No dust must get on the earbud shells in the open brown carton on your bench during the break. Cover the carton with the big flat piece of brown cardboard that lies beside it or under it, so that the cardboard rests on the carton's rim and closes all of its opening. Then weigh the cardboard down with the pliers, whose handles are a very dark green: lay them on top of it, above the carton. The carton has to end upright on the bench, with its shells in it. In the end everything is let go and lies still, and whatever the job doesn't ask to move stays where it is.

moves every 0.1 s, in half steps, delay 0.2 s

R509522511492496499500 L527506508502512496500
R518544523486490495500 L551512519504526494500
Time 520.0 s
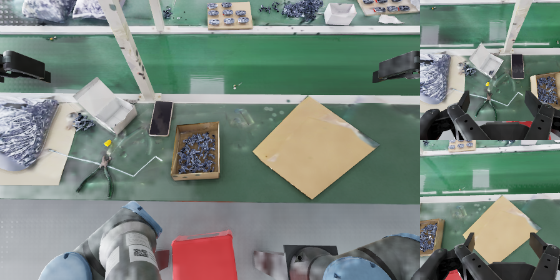C564 R592583329499588548600501499087 L408583328499589546600501500088

R531578542475482492500 L598520530507546487500
R537594552469478490500 L623524534509558485500
R546612561463476488500 L648522530513568481500
R546614561463474486500 L654520526517570481500
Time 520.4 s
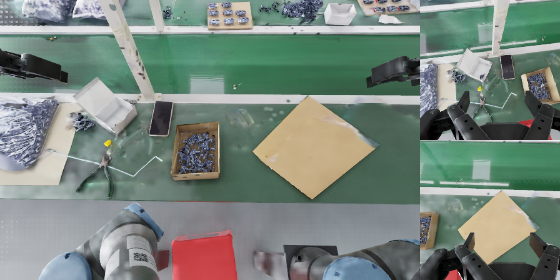C564 R596593333499592538600498507087 L420585332512587548598496481088

R548616561461474487500 L661512513521570479495
R546614561461474487500 L663508505523568476495
R548614563461474487500 L662500493524566474494
R548616563463474486500 L660496489526564474500
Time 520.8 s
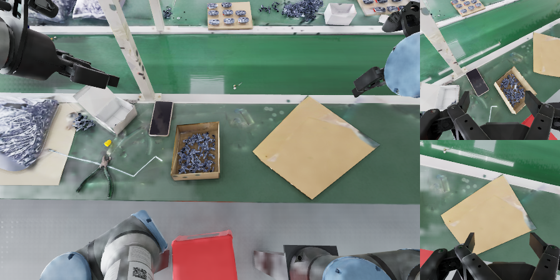C564 R604613344503599515597493524087 L448588336543578544580490441085

R550616561463474488500 L659490478528562472500
R548616561461474489500 L658486472530562470500
R546618557461474487500 L656478460534558466495
R542622553461474487500 L653472454536556462495
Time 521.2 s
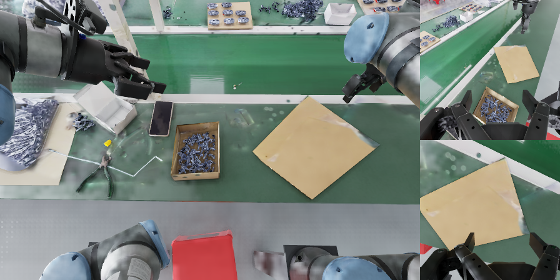C564 R613635356510599492591494541087 L477587333571562533548492412081

R535628542461474487500 L649466444537550457494
R528632534461474487500 L645464442539548455500
R522630525463474486500 L640458435541540451495
R517624521465476488500 L638456431543538447500
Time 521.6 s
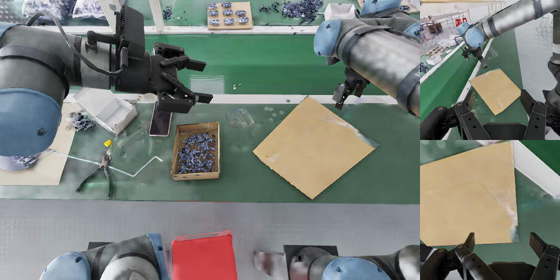C564 R620657364522593471582499557087 L505582325592536516514506401076

R511600513473482492500 L633454423544528439493
R507580510480488493500 L629456423546520435500
R502556504490494497500 L616470428542504437492
R502550504 L606482437538492441500
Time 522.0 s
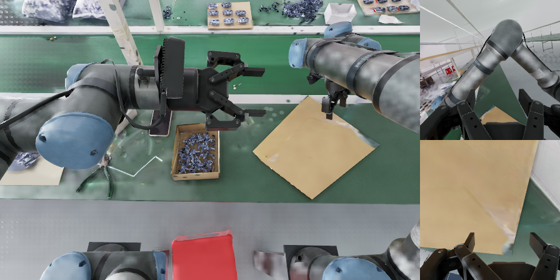C564 R623678368533584457574506567087 L530574312600499499499532405070

R500528502 L593510446533478450492
R502514500 L585528450529470458500
L575562457524458472491
L567584459521454483494
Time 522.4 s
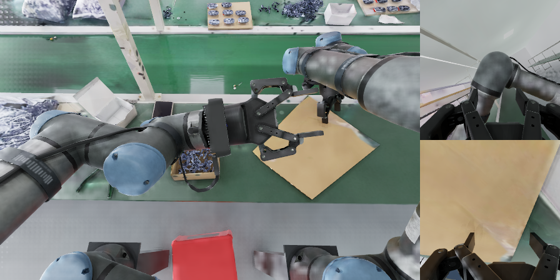C564 R623685368534582455573507568087 L549572300593464500520551416062

L558616460520448499490
L549632457521448511495
L535648454522450523490
L525650452520454529495
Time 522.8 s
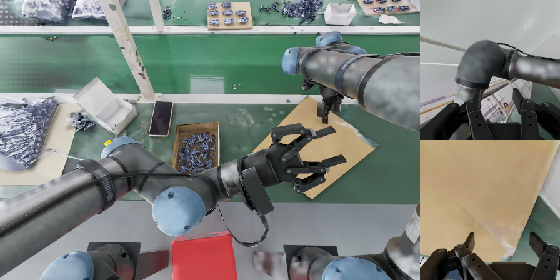C564 R624685368534582455573507568087 L560585294587454518545557431054

L511650453520458535490
L505650452521462539495
L493652450523468543491
L485652449523470543500
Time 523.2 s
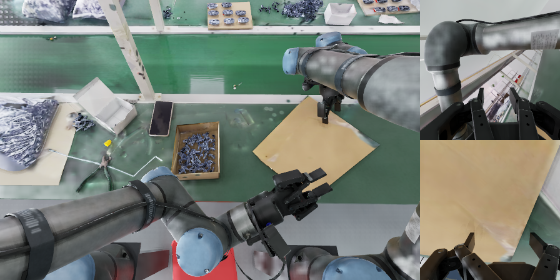C564 R624685368534582454573507568087 L565615284585467541550575458042

L473650450523474545500
L469648450525476544500
L461646454525480544500
L457646455525482544500
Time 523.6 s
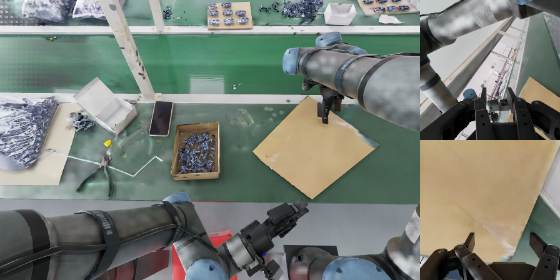C564 R624685368534582454573507568087 L562642275583483553533592478035

L449646461521486539500
L450646465518490535500
L454628477514494523500
L463608484509496515500
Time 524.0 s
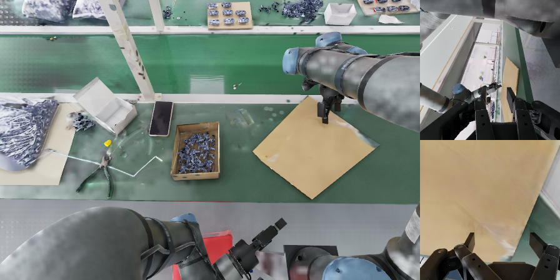C564 R624685368534582454573507568087 L553669267580496560509599495035

L480560493504498506500
L492526497
hold
hold
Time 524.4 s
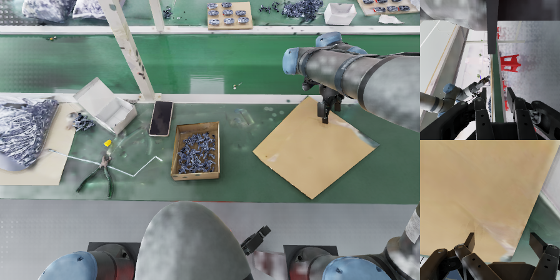C564 R624685368534582454573507568087 L548686265578500562500600500035

hold
R500502500
R500504500
R500506500
R500506500
R500506500
R500506498
R500506498
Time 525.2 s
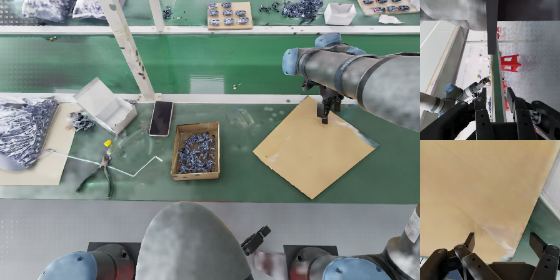C564 R624686368534582455573507568087 L548686265578500562500600500035

R500506498
R500506498
R500506498
R500500500
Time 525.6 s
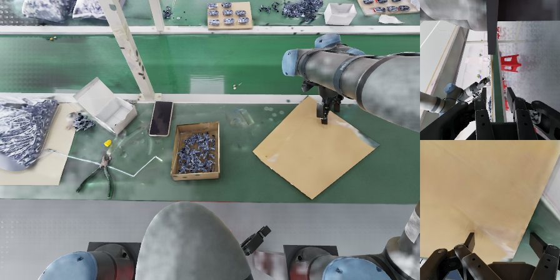C564 R624687368534582455573507568087 L548686265578500562500600500035

hold
R500498500
hold
R498498498
R498496498
R495496492
R491496489
R491496491
R494498496
R498498500
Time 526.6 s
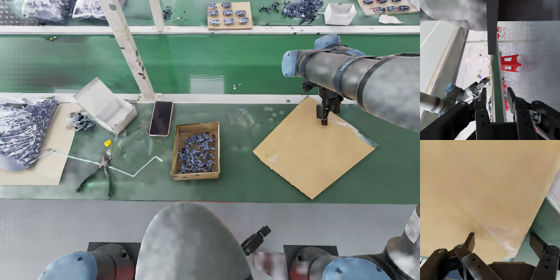C564 R623687367534582454573507568087 L548686265578500562500600500035

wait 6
R498500498
R498500496
R493500492
R493500488
R489500485
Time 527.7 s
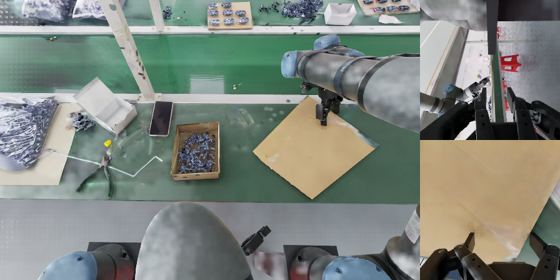C564 R622686366534582454573507568087 L548686265578500562500600500035

R489500483
R485500481
R485500479
R482500475
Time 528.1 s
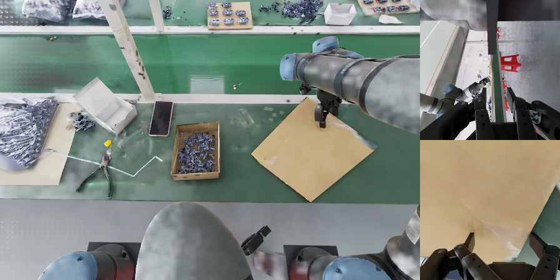C564 R621686364534582454573507568087 L548686265578500562500600500035

R482500471
R480500469
R480500469
R478500469
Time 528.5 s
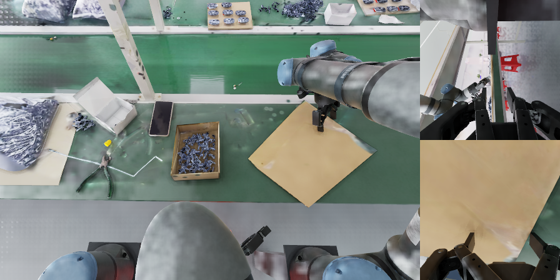C564 R618686360534582454573507568087 L548686265578500562500600500035

R478500469
R478500469
R478500469
R478500467
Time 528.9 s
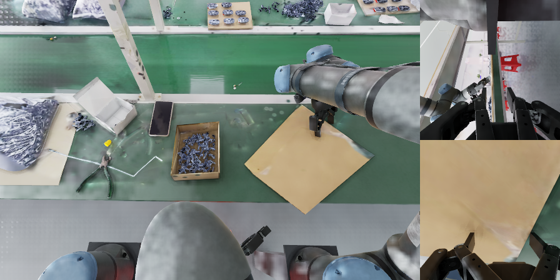C564 R613686353534582454573507568087 L548686265578500562500600500035

R478500467
R480500467
R480500469
R478502469
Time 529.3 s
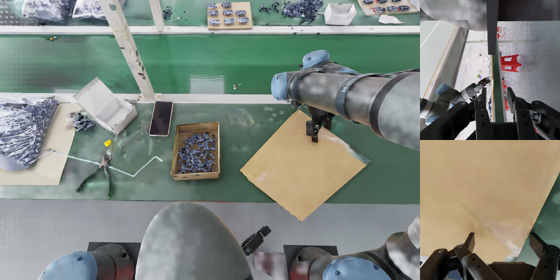C564 R609686348534582455573507568087 L548686265578500562500600500035

R478502467
R478502467
R478500467
R480500469
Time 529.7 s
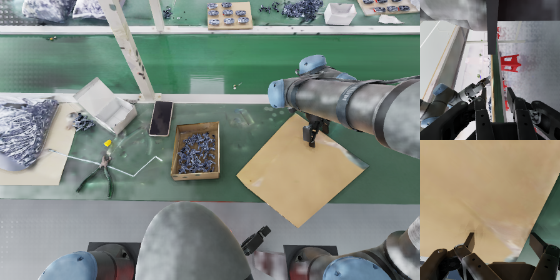C564 R606686342534582455573507568087 L548686265578500562500600500035

R480500471
R489502483
R493502492
hold
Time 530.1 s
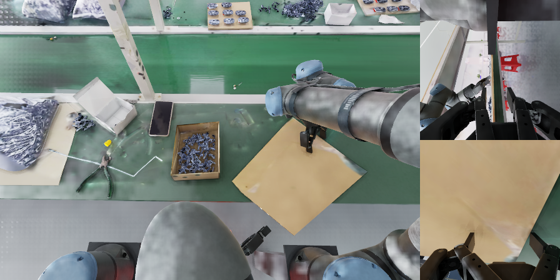C564 R602686337534582455573507568087 L548686265578500562500600500035

hold
R502480500 L513500511
R506460502 L526500522
R522426505 L538500532500500500494
R538410505 L540500531500500500494
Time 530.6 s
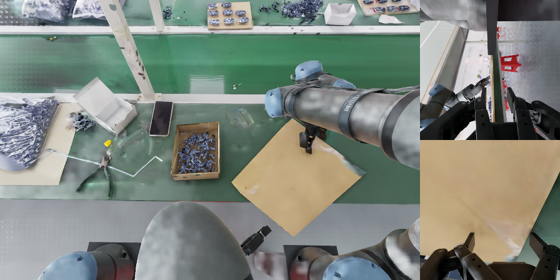C564 R602686336534582454573507568087 L548686265578500562500600500035

R564396504 L540498531500500500492
R580398501 L538498532
R590398500 L534498528500500500495
R590400498 L530500526
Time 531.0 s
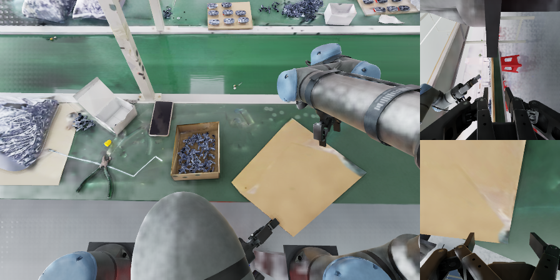C564 R610669337534582454573507568087 L556686271578500562500600500028

R588402498 L517500517500500500473
R584408498 L509500509500500500476
R568426500 L500502502500500500477
R554442500 L500502502500500500493
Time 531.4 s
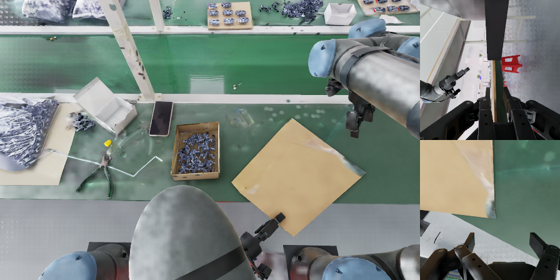C564 R626651336534582454573507568087 L561686275579500562500600500015

R530468500 L500502502
R512484501
L500482502
L500462502
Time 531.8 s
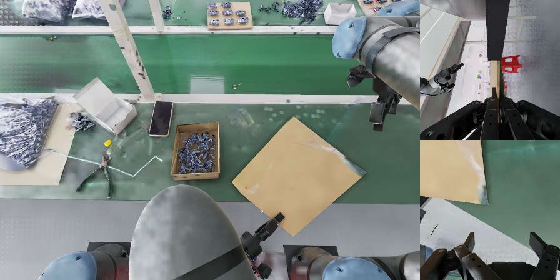C564 R634642336534582454573507568087 L561685275579499562500600501003

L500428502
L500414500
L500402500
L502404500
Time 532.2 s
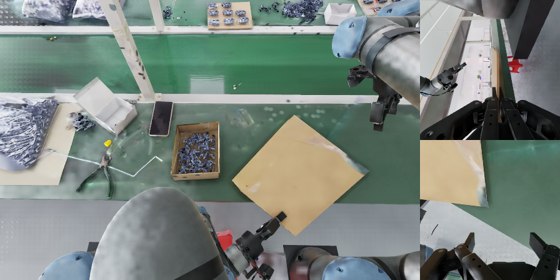C564 R634641336534582454573507568087 L561678275579500562500600500003

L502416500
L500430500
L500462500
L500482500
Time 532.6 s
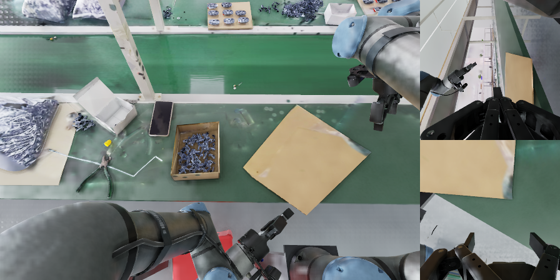C564 R634641336534582454573507568087 L561662276579500562500600500000

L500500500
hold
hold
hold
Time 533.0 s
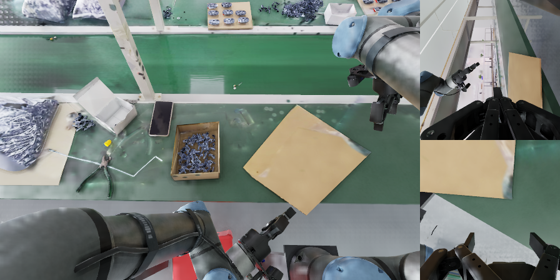C564 R634641336534582454573507568087 L561659275579500562500600500000

hold
R491522509 L491514491500498500514
R479542519500498500500 L483528483500498500507
R462580533500496500500 L470550468500496500517
R453600541500494500500 L461560462500496500505
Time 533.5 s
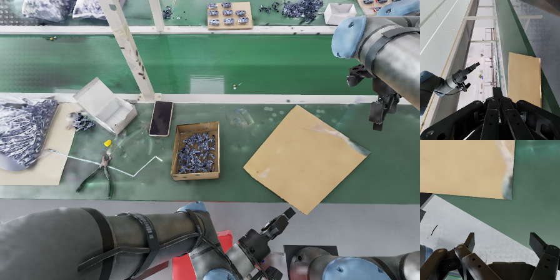C564 R633643337534582455573507568087 L560660275578500562500600500007

R443618548498494500500 L457568457498494502522
R441622550498492500500 L459566459498494502513
R445618546498494500500 L468566466500494500517
R451610541500494500500 L474568474500496500506
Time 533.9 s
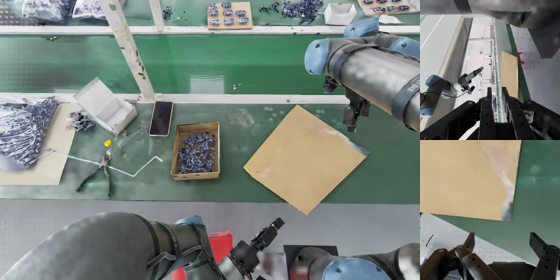C564 R625660345536582456570507571087 L553671268576500565500600500024

R466586528 L485562485500498500506
R477570518 L491554491
R490554505 L498530498
R494552500 L500512500
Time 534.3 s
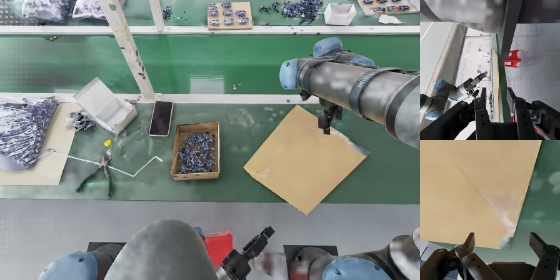C564 R617677352538582458568506573087 L549681264575501566499600500035

R498532498
R498516498
R500504498
R500504498
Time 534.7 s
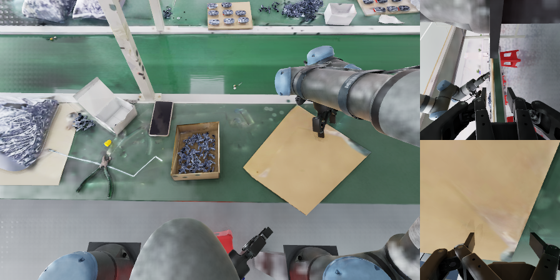C564 R616685353538582458568506573087 L549685264575501566499600500035

R500504498
R500504498
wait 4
R500502498
R500504498
R500506500
R500506500
R500504500
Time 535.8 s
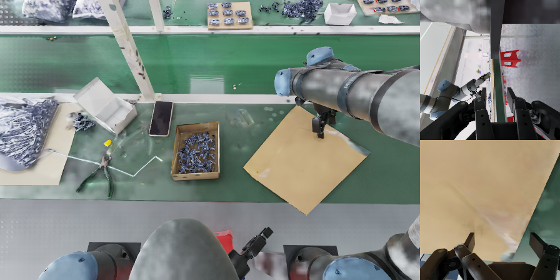C564 R616686353538582457568507573087 L549685264575500566500600500035

R500504500
R500504500
R500506500
R500504500
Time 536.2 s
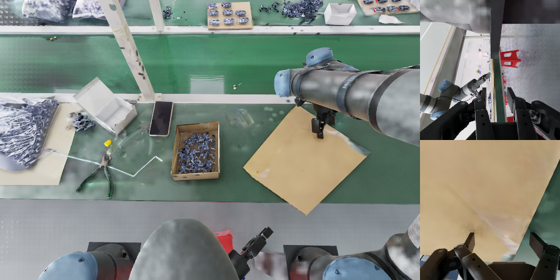C564 R616687353538582457568507573087 L549685264575500566500600500035

R500500500
hold
R500498500
R500496498
R500494498
R500494498
R498496500
hold
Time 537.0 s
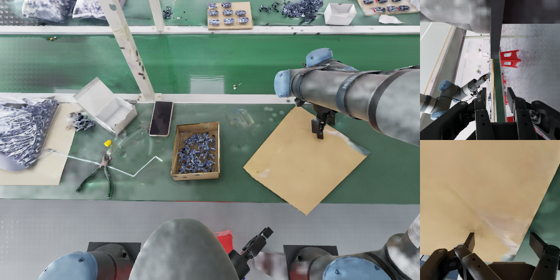C564 R616687353538582457568507573087 L549685264575500566500600500035

hold
R500496500
R498494500
R496496494
R491498491
R493500492
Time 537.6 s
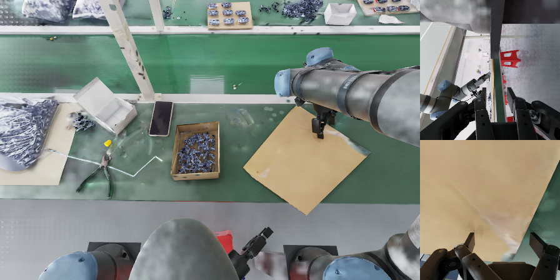C564 R615686353538582457568507573087 L549685264575500566500600500035

R496500498
hold
hold
R498502498
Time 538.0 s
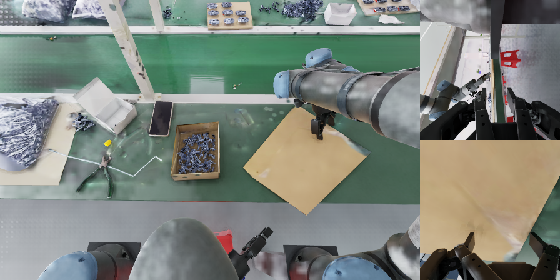C564 R615686351538582457568507573087 L549685264575500566500600500035

R498502496
R494504494
R493504492
R489504489
R487502485
R483502479
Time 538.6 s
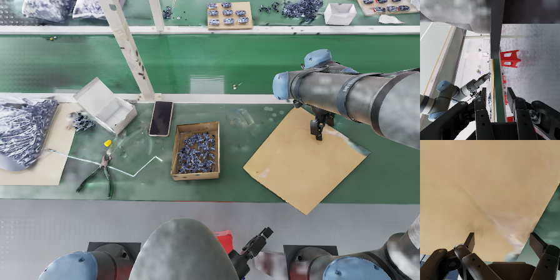C564 R614686351538582458568506573087 L549685264575500566500600500035

R482502477
R480502475
R480502473
R478502471
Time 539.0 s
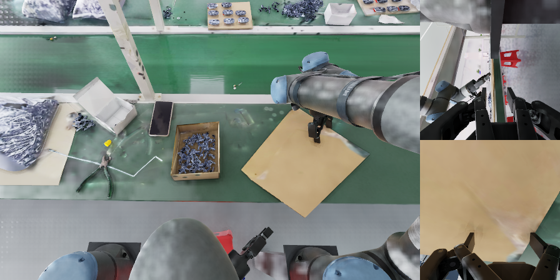C564 R611686348538582458568506573088 L549685264575500566500600500035

R476504470
R476504470
R474504468
R500500500500500500500
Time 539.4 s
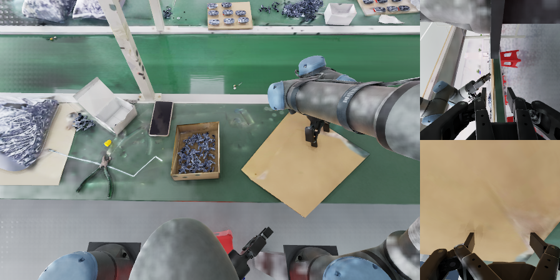C564 R607686343538582458568506573088 L549685264575500566500600500035

R500500500
R519490521
R517490521
R504496502
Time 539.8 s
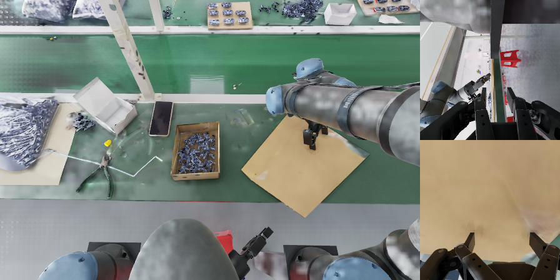C564 R606686341538582458568506573087 L549685264575500566500600500035

hold
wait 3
R506486504
R509472507
R521474521
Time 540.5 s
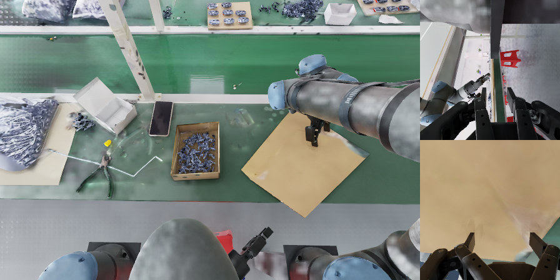C564 R608685344538583458568506573087 L549685264575500566500600500035

R530486532498502502500
R534502536
R530510530
R519520517
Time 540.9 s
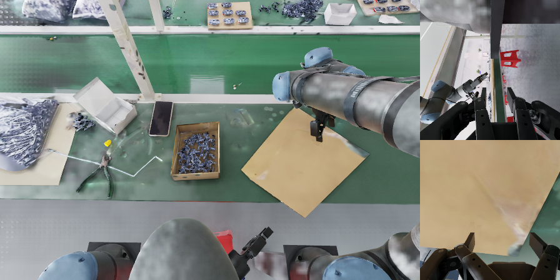C564 R612681348537583458568507573087 L549685264575500566500600500035

R511526509
R502520502
R500510500
hold
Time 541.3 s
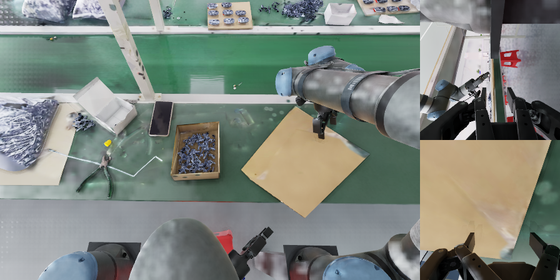C564 R615684351537583457569507572087 L549685264575500566500600500035

hold
R500504498
R500506498498498498500
R500506498
R500506498
R500506500
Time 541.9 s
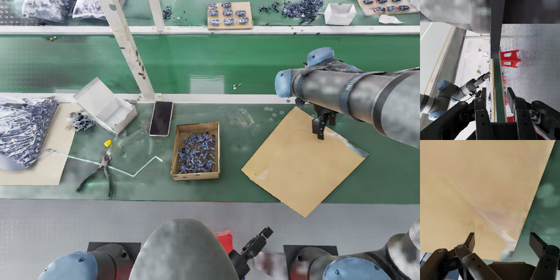C564 R615685351537582457568507573087 L549685264575500566500600500035

R500506500
R500506500
R500504500
R500506500
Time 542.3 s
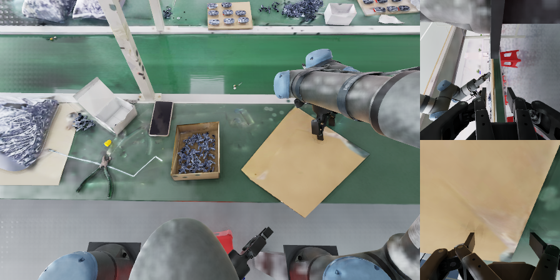C564 R615686351538582457568507573087 L549685264575500566500600500035

R500506498
R500506498
R500506498
R500500500
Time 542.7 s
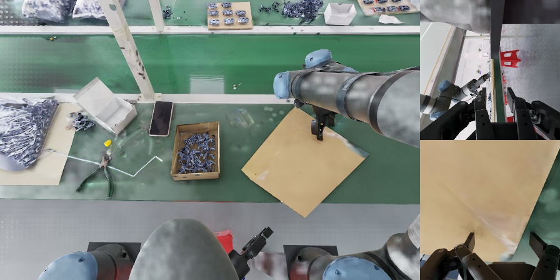C564 R615687351538582457568507573087 L549685264575500566500600500035

hold
R500498500
hold
R500496498
R498496498
R496496494
R491496491
R493498492
R496498498
hold
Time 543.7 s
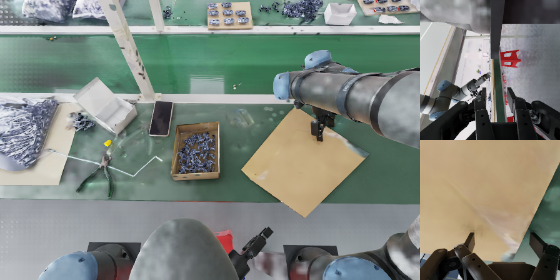C564 R615687350538582456568507573087 L549685264575500566500600500035

hold
R498498498
R496500496
R491500493
R489500491
R487498487
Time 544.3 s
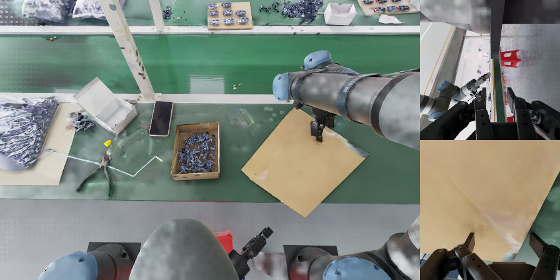C564 R614686349538582456568507573087 L549685264575500566500600500035

R487498485
R485500481
R483500481
R478500477
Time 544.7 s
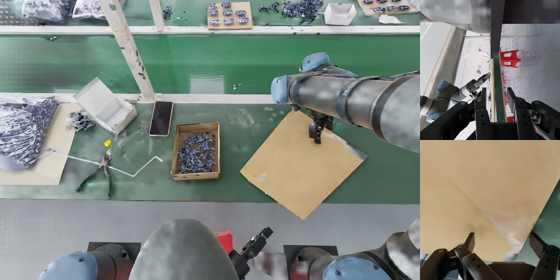C564 R612686347538582456568507573087 L549685264575500566500600500035

R476498476
R476498472
R476498472
R476500472
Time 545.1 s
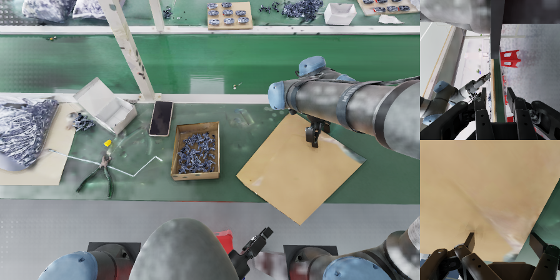C564 R608686343538582457568507573087 L549685264575500566500600500035

R474500472
R476500474
R478498475
R487500485
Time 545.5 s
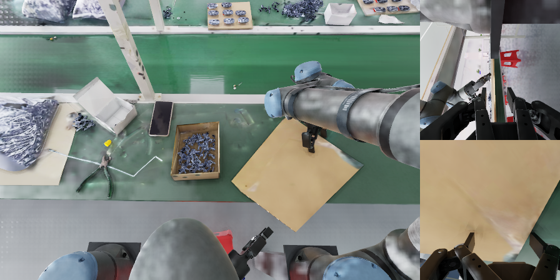C564 R604686338538582457568507573087 L549685264575500566500600500035

R494500494
hold
hold
R502480502 L513500511
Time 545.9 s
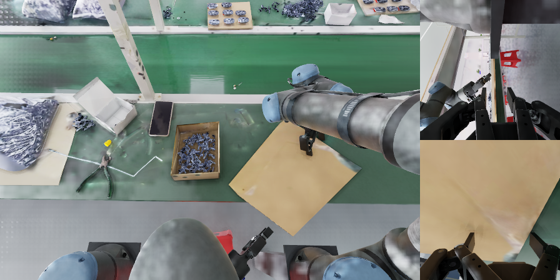C564 R602686335538582457568507573087 L549685264575500566500600500035

R504460504 L526498522
R520426505 L536498532500500500494
R536408504 L538498532500500500494
R564394502 L538500532500500500492
R580396501 L536500532
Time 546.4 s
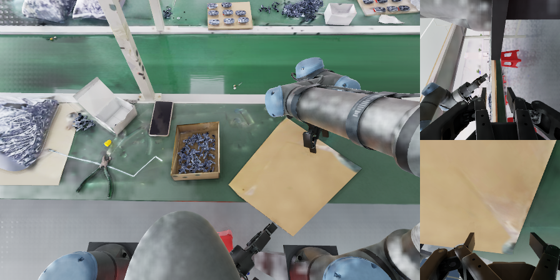C564 R604678335538582456568507573087 L553685268575500566500600500032

R592398500 L532500528500500500495
R590400498 L530502526
R586404498 L519502515500500500473
R584408498 L509504507500500500476
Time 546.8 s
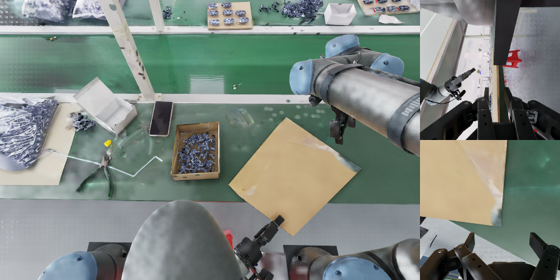C564 R618659335538582456568507573087 L560684273575500567500600500026

R568426500 L500504500500500502477
R554440498 L500504502500500502493
R526468498 L502502502
R512484499
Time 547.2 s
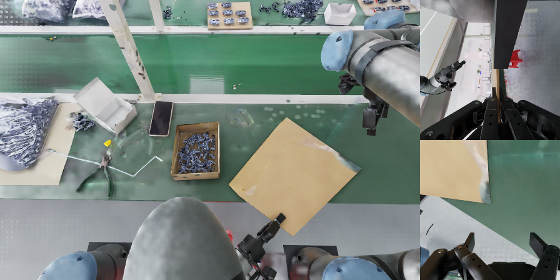C564 R632644335538582456568507573087 L561685275575500567500600500003

hold
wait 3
L500488500
L500478500
L500460500
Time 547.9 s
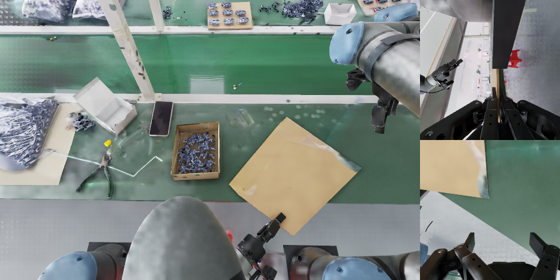C564 R634641335538582457568507573087 L562685275575501567499600500003

L500454500
L500452500
L500458500
L500476498
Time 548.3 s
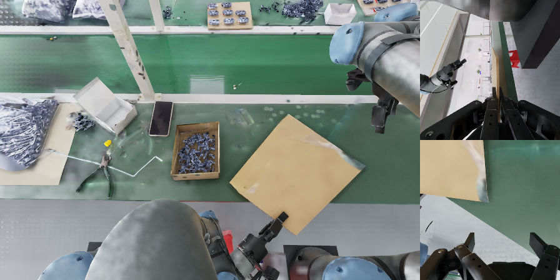C564 R634641335538582457568507573087 L562678275575501567499600500003

L500488498
L498500498
hold
hold
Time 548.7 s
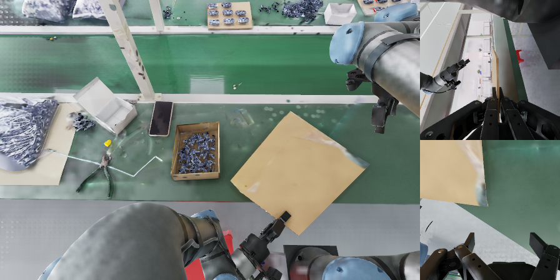C564 R634641335538582457568507573087 L562673275575501567499600500003

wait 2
L500484502
L500466502
L500440502
L498426500
L472428508500494500497
L445440516500486500497
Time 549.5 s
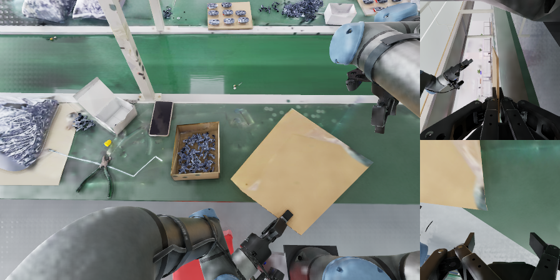C564 R634641335538582457568507573087 L562666275575501567499600500003

L412470526500476500497
L398488529500470500497
L390504529500468500497
L390502529500468500497
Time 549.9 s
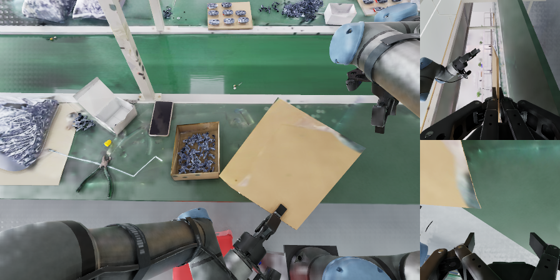C564 R634641335538582457568507573087 L551657278568500574499600500003

L390502527500470500497
L388500529500470500497
L388502529500470500497
L390502531500468500497
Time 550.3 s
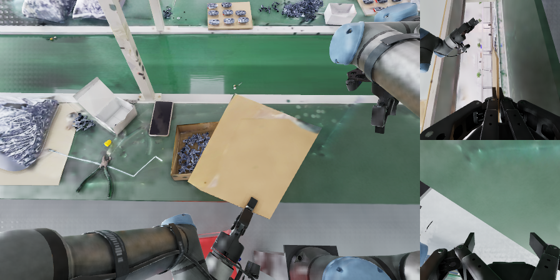C564 R634641335538582457568507573087 L531657283552500586499600500003

L396502529500470500497
L404502526500472500497
L423508519500478500497
L439516516500480500497
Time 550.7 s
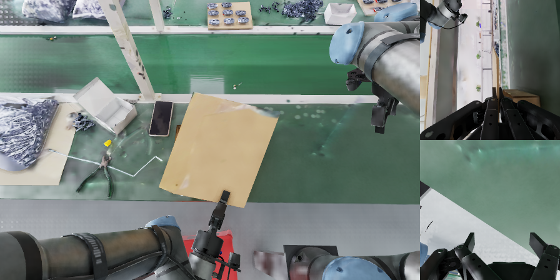C564 R634641335538582457568507573087 L511657289534500594499600500003

L463526510500488500497
L476532508
L490536503
L496536500
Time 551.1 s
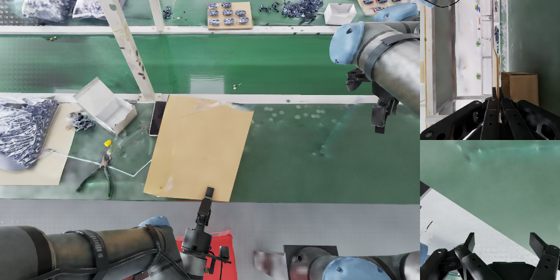C564 R634641335538582457568507573087 L501660291524500597500600500003

L498526500
L500512500
hold
hold
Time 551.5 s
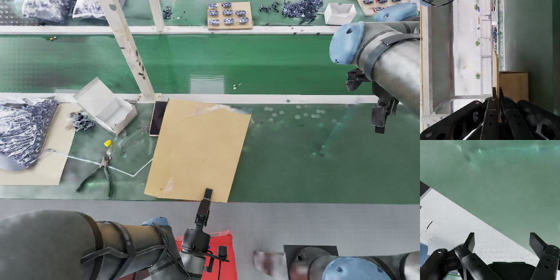C564 R634641335538582457568507573087 L500665292524500597500600500003

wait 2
L500502498500502500539
L500504498500502500539
L498506498500500500538
L498508500500498500525
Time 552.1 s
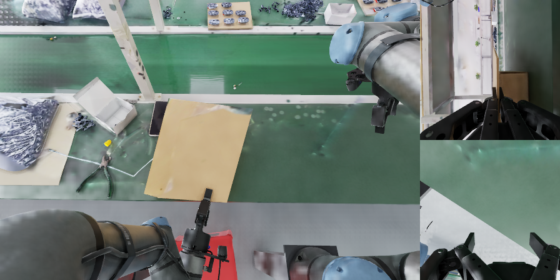C564 R634641335538582457568507573087 L500666291524500597500600500010

L495506480500500500513
L491502460
L486500443
L484500443
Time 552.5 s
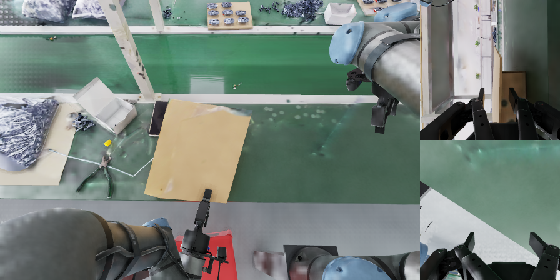C564 R634641335538582457568507573087 L500667290524500597500600500042

L484500443
L486500447
L496482466
L505464484
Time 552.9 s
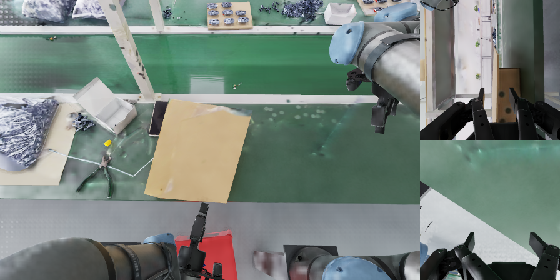C564 R634641335538582457568507573087 L497667279525500597500600500042

L514424501500498500500
L514402503498496502500
L508380524496492504500
L501380542495490508500
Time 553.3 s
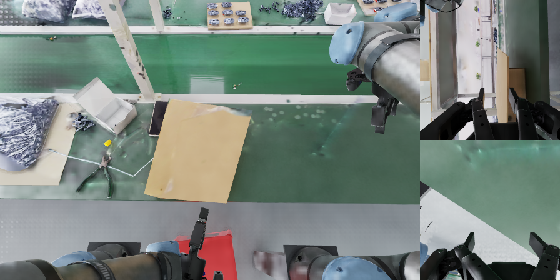C564 R634641335538582457568507573087 L498658276524501597499600500042

L485402583489484513506
L475426612483478515506
L455466635473470514507
L443490640469468512500
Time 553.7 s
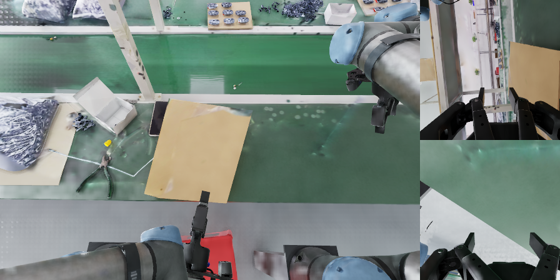C564 R634641335538582457568507573087 L497639286516507598492600494045

L421518634462466508500
L408530626462464506500
L393540607458462499500
L384544598458460495500
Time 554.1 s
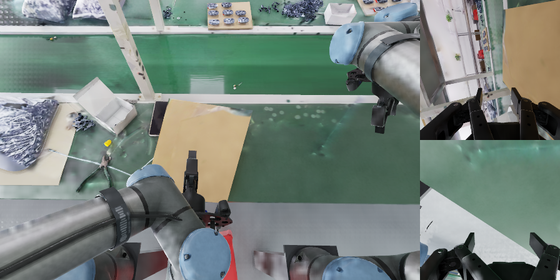C564 R634641335538582457568507573087 L486638311495528596488595472049

L369546577455456487500
L362548563455452483500
L354548540454448475500
L351548526454444471500
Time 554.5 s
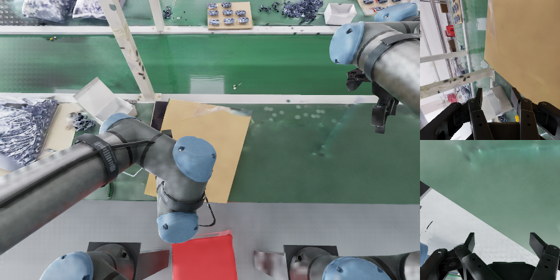C564 R634641335538582457568507573087 L467644326476550584500586449049

L354542506456442465500
L359540493457438463500
L372534478463436458500
L382530472467434458500
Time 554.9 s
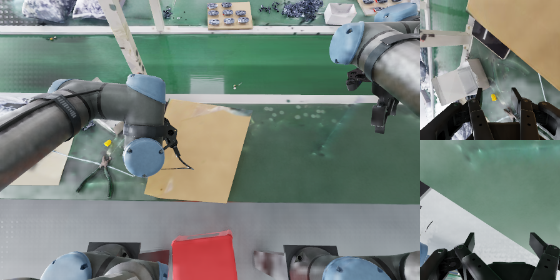C564 R634641335538582457568507573087 L437654331463579550540562432049

L395524463473434456500
L403524460475434456500
L413528460479434453500
L419532461481434453500
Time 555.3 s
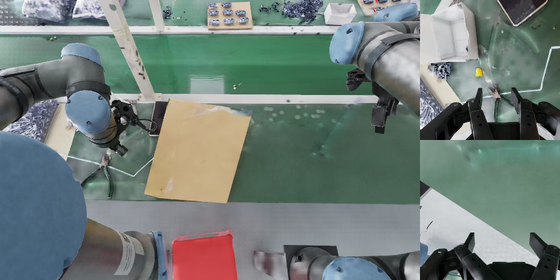C564 R634641335538582457568507573087 L416659326473595518578532447049

L442552468488446463500
L460568475490460473500
L483552487495480488500
L492522495498492494500
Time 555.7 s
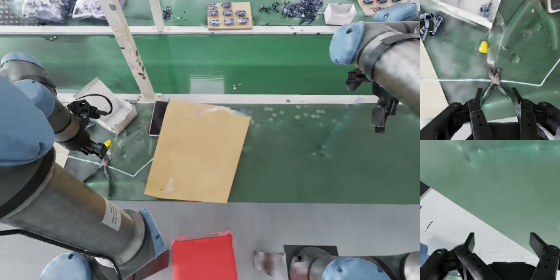C564 R634641335538582457568507573087 L403666319496600501598504479049

hold
hold
hold
hold
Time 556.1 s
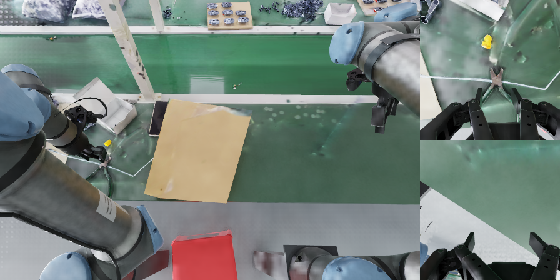C564 R634641335538582457568507573087 L401671318500600500599500485049

L502516498
L504534500
L504550500
L504552502
L504546500
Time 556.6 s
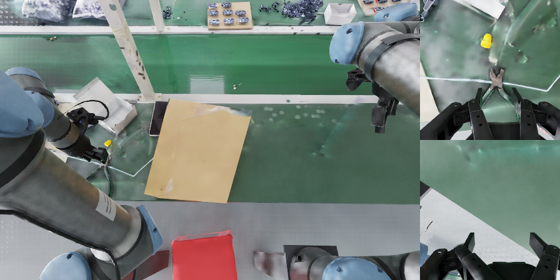C564 R634641335538582457568507573087 L402673318500600500599500485049

L504538500
L502526500
L502520500
L500510500500500500460
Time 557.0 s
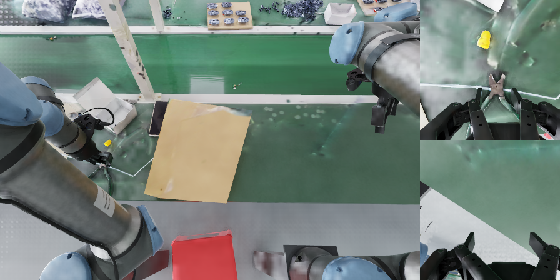C564 R634641335538582457568507573087 L402682318500600500599500485049

L502506500500500500460
L500502502500500500460
L500504502500500500468
L500504500500500500473
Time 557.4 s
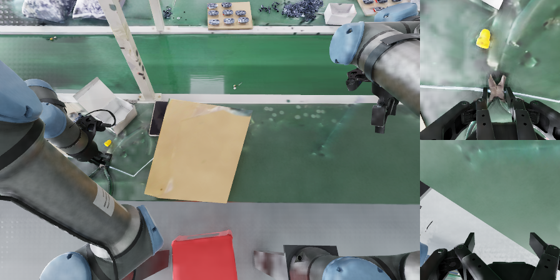C564 R634641335538582457568507573087 L402684318500600500599500485030

L500504500500500500473
L500484500500500500473
L500464502
L500436502
L500424502
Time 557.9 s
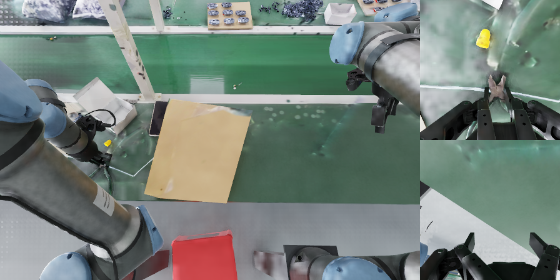C564 R634641335538582457568507573087 L402683318500600500599500485027

L500416502
L500416502
L500426502
L500436502
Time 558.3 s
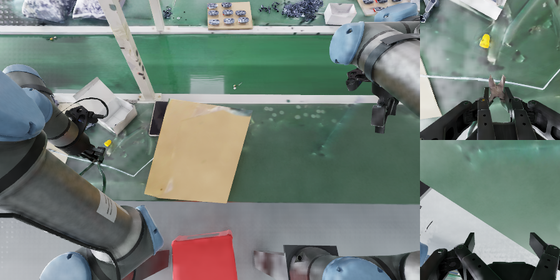C564 R634641335538582457568507573087 L402669318500600499599500485027

L500464502
L500484502
hold
hold
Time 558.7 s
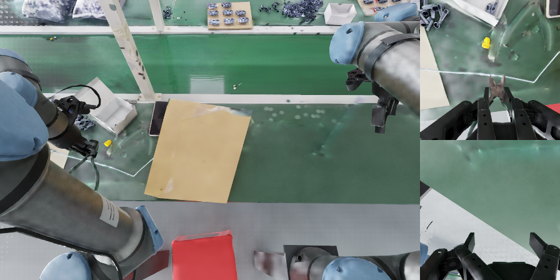C564 R634641335538582457568507573087 L402660318500600500599500485027

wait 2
L526496504500508500490
L553492509500514500490
L595484516500526500490
L615480518500530500490
L634476523500536500490
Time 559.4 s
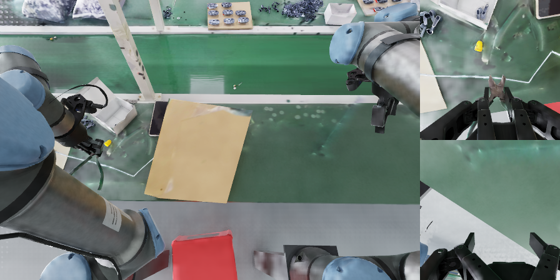C564 R634641335538582457568507573087 L407659319500600500598500481027

L636476523500536500490
L638476523500536500490
L638478523500536500490
L638478523498536500490
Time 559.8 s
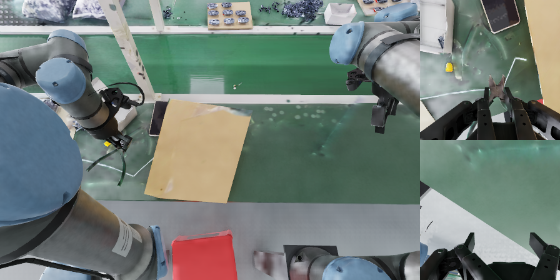C564 R634641335538582457568507573087 L432654323500600500591500458027

L638478523498536500490
L638478523498536500490
L638478523500536500490
L638480523500536500490
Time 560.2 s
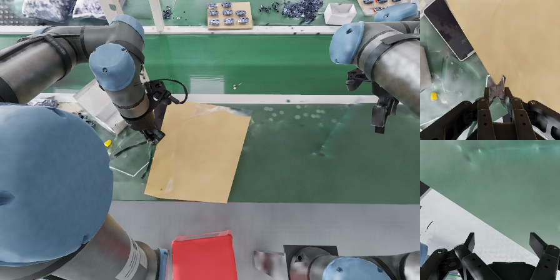C564 R634641335538582457568507573087 L457650328500600500579500439027

L638480523500536500490
L632508521498536500490
L626534520498538500490
L591562514498530500490
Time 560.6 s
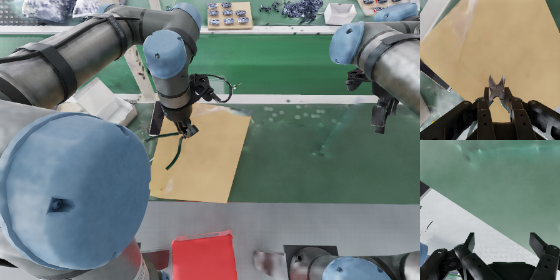C564 R634641335538582457568507573087 L480646331500600500565500424027

L563568512500522500490
L526568504500510500490
L514562501
L500548498
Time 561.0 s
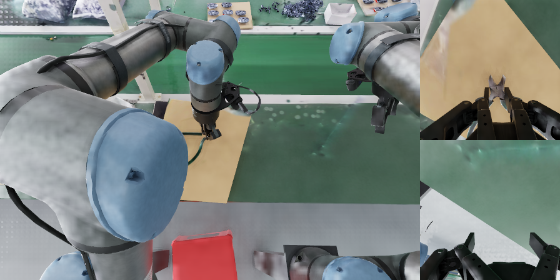C564 R634641335538582457568507573087 L498656335500600500548500413027

L500538500
L500520500498500500526
L500512500498500500526
L500504498500500500526
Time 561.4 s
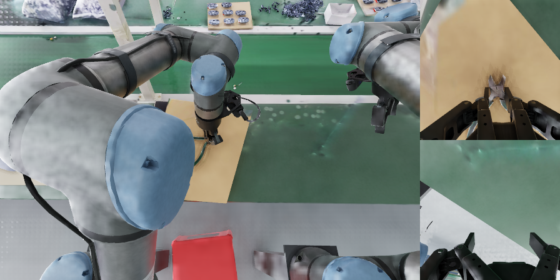C564 R634641335538582457568507573087 L499663335500600500547500412027

L498504500500500500518
L498502500500500500505
hold
hold
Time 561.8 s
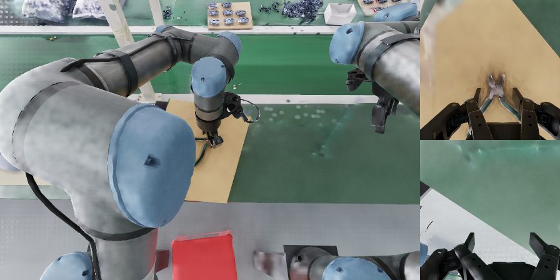C564 R634641335538582457568507573087 L499665335500600500547500412053

hold
L500484500
L500464500
L500430500
L500410500
L500398500
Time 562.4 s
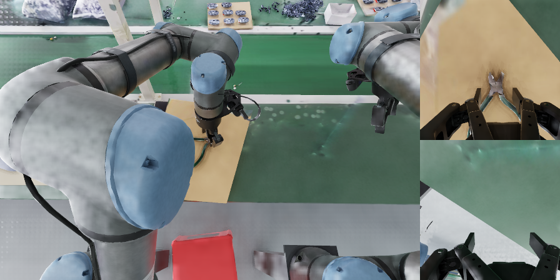C564 R634641335538582457568507573087 L499662335500600499547500412053

L502398502
L502414502
L500432500
L500466498
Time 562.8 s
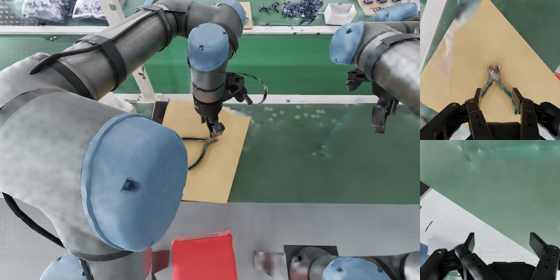C564 R634641335538582457568507573087 L499644335500600499547500412053

L500484500
hold
hold
hold
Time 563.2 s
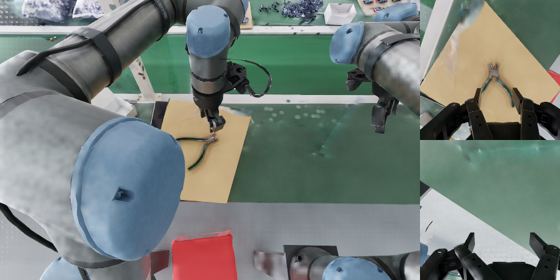C564 R634641335538582457568507573087 L499637335500600500547500412053

hold
hold
hold
hold
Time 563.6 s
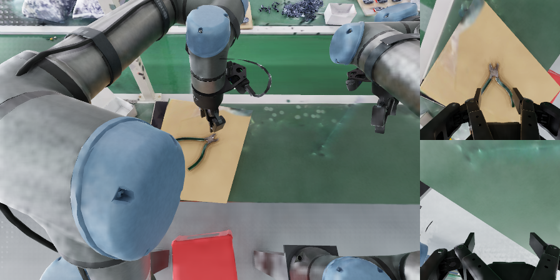C564 R634641335538582457568507573087 L499637335500600500547500412053

hold
hold
hold
hold
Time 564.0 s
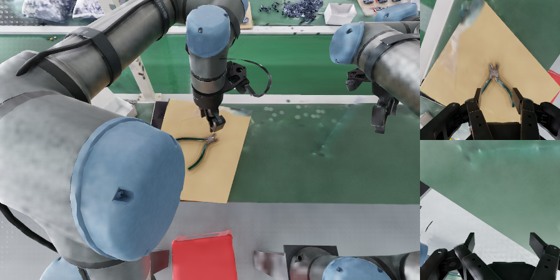C564 R634641335538582457568507573087 L499637335500600500547500412053

hold
hold
hold
hold
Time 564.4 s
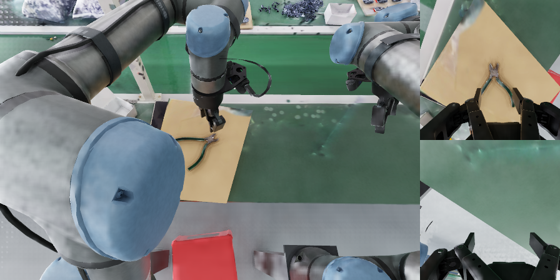C564 R634641335538582457568507573087 L499637335500600500547500412053

done
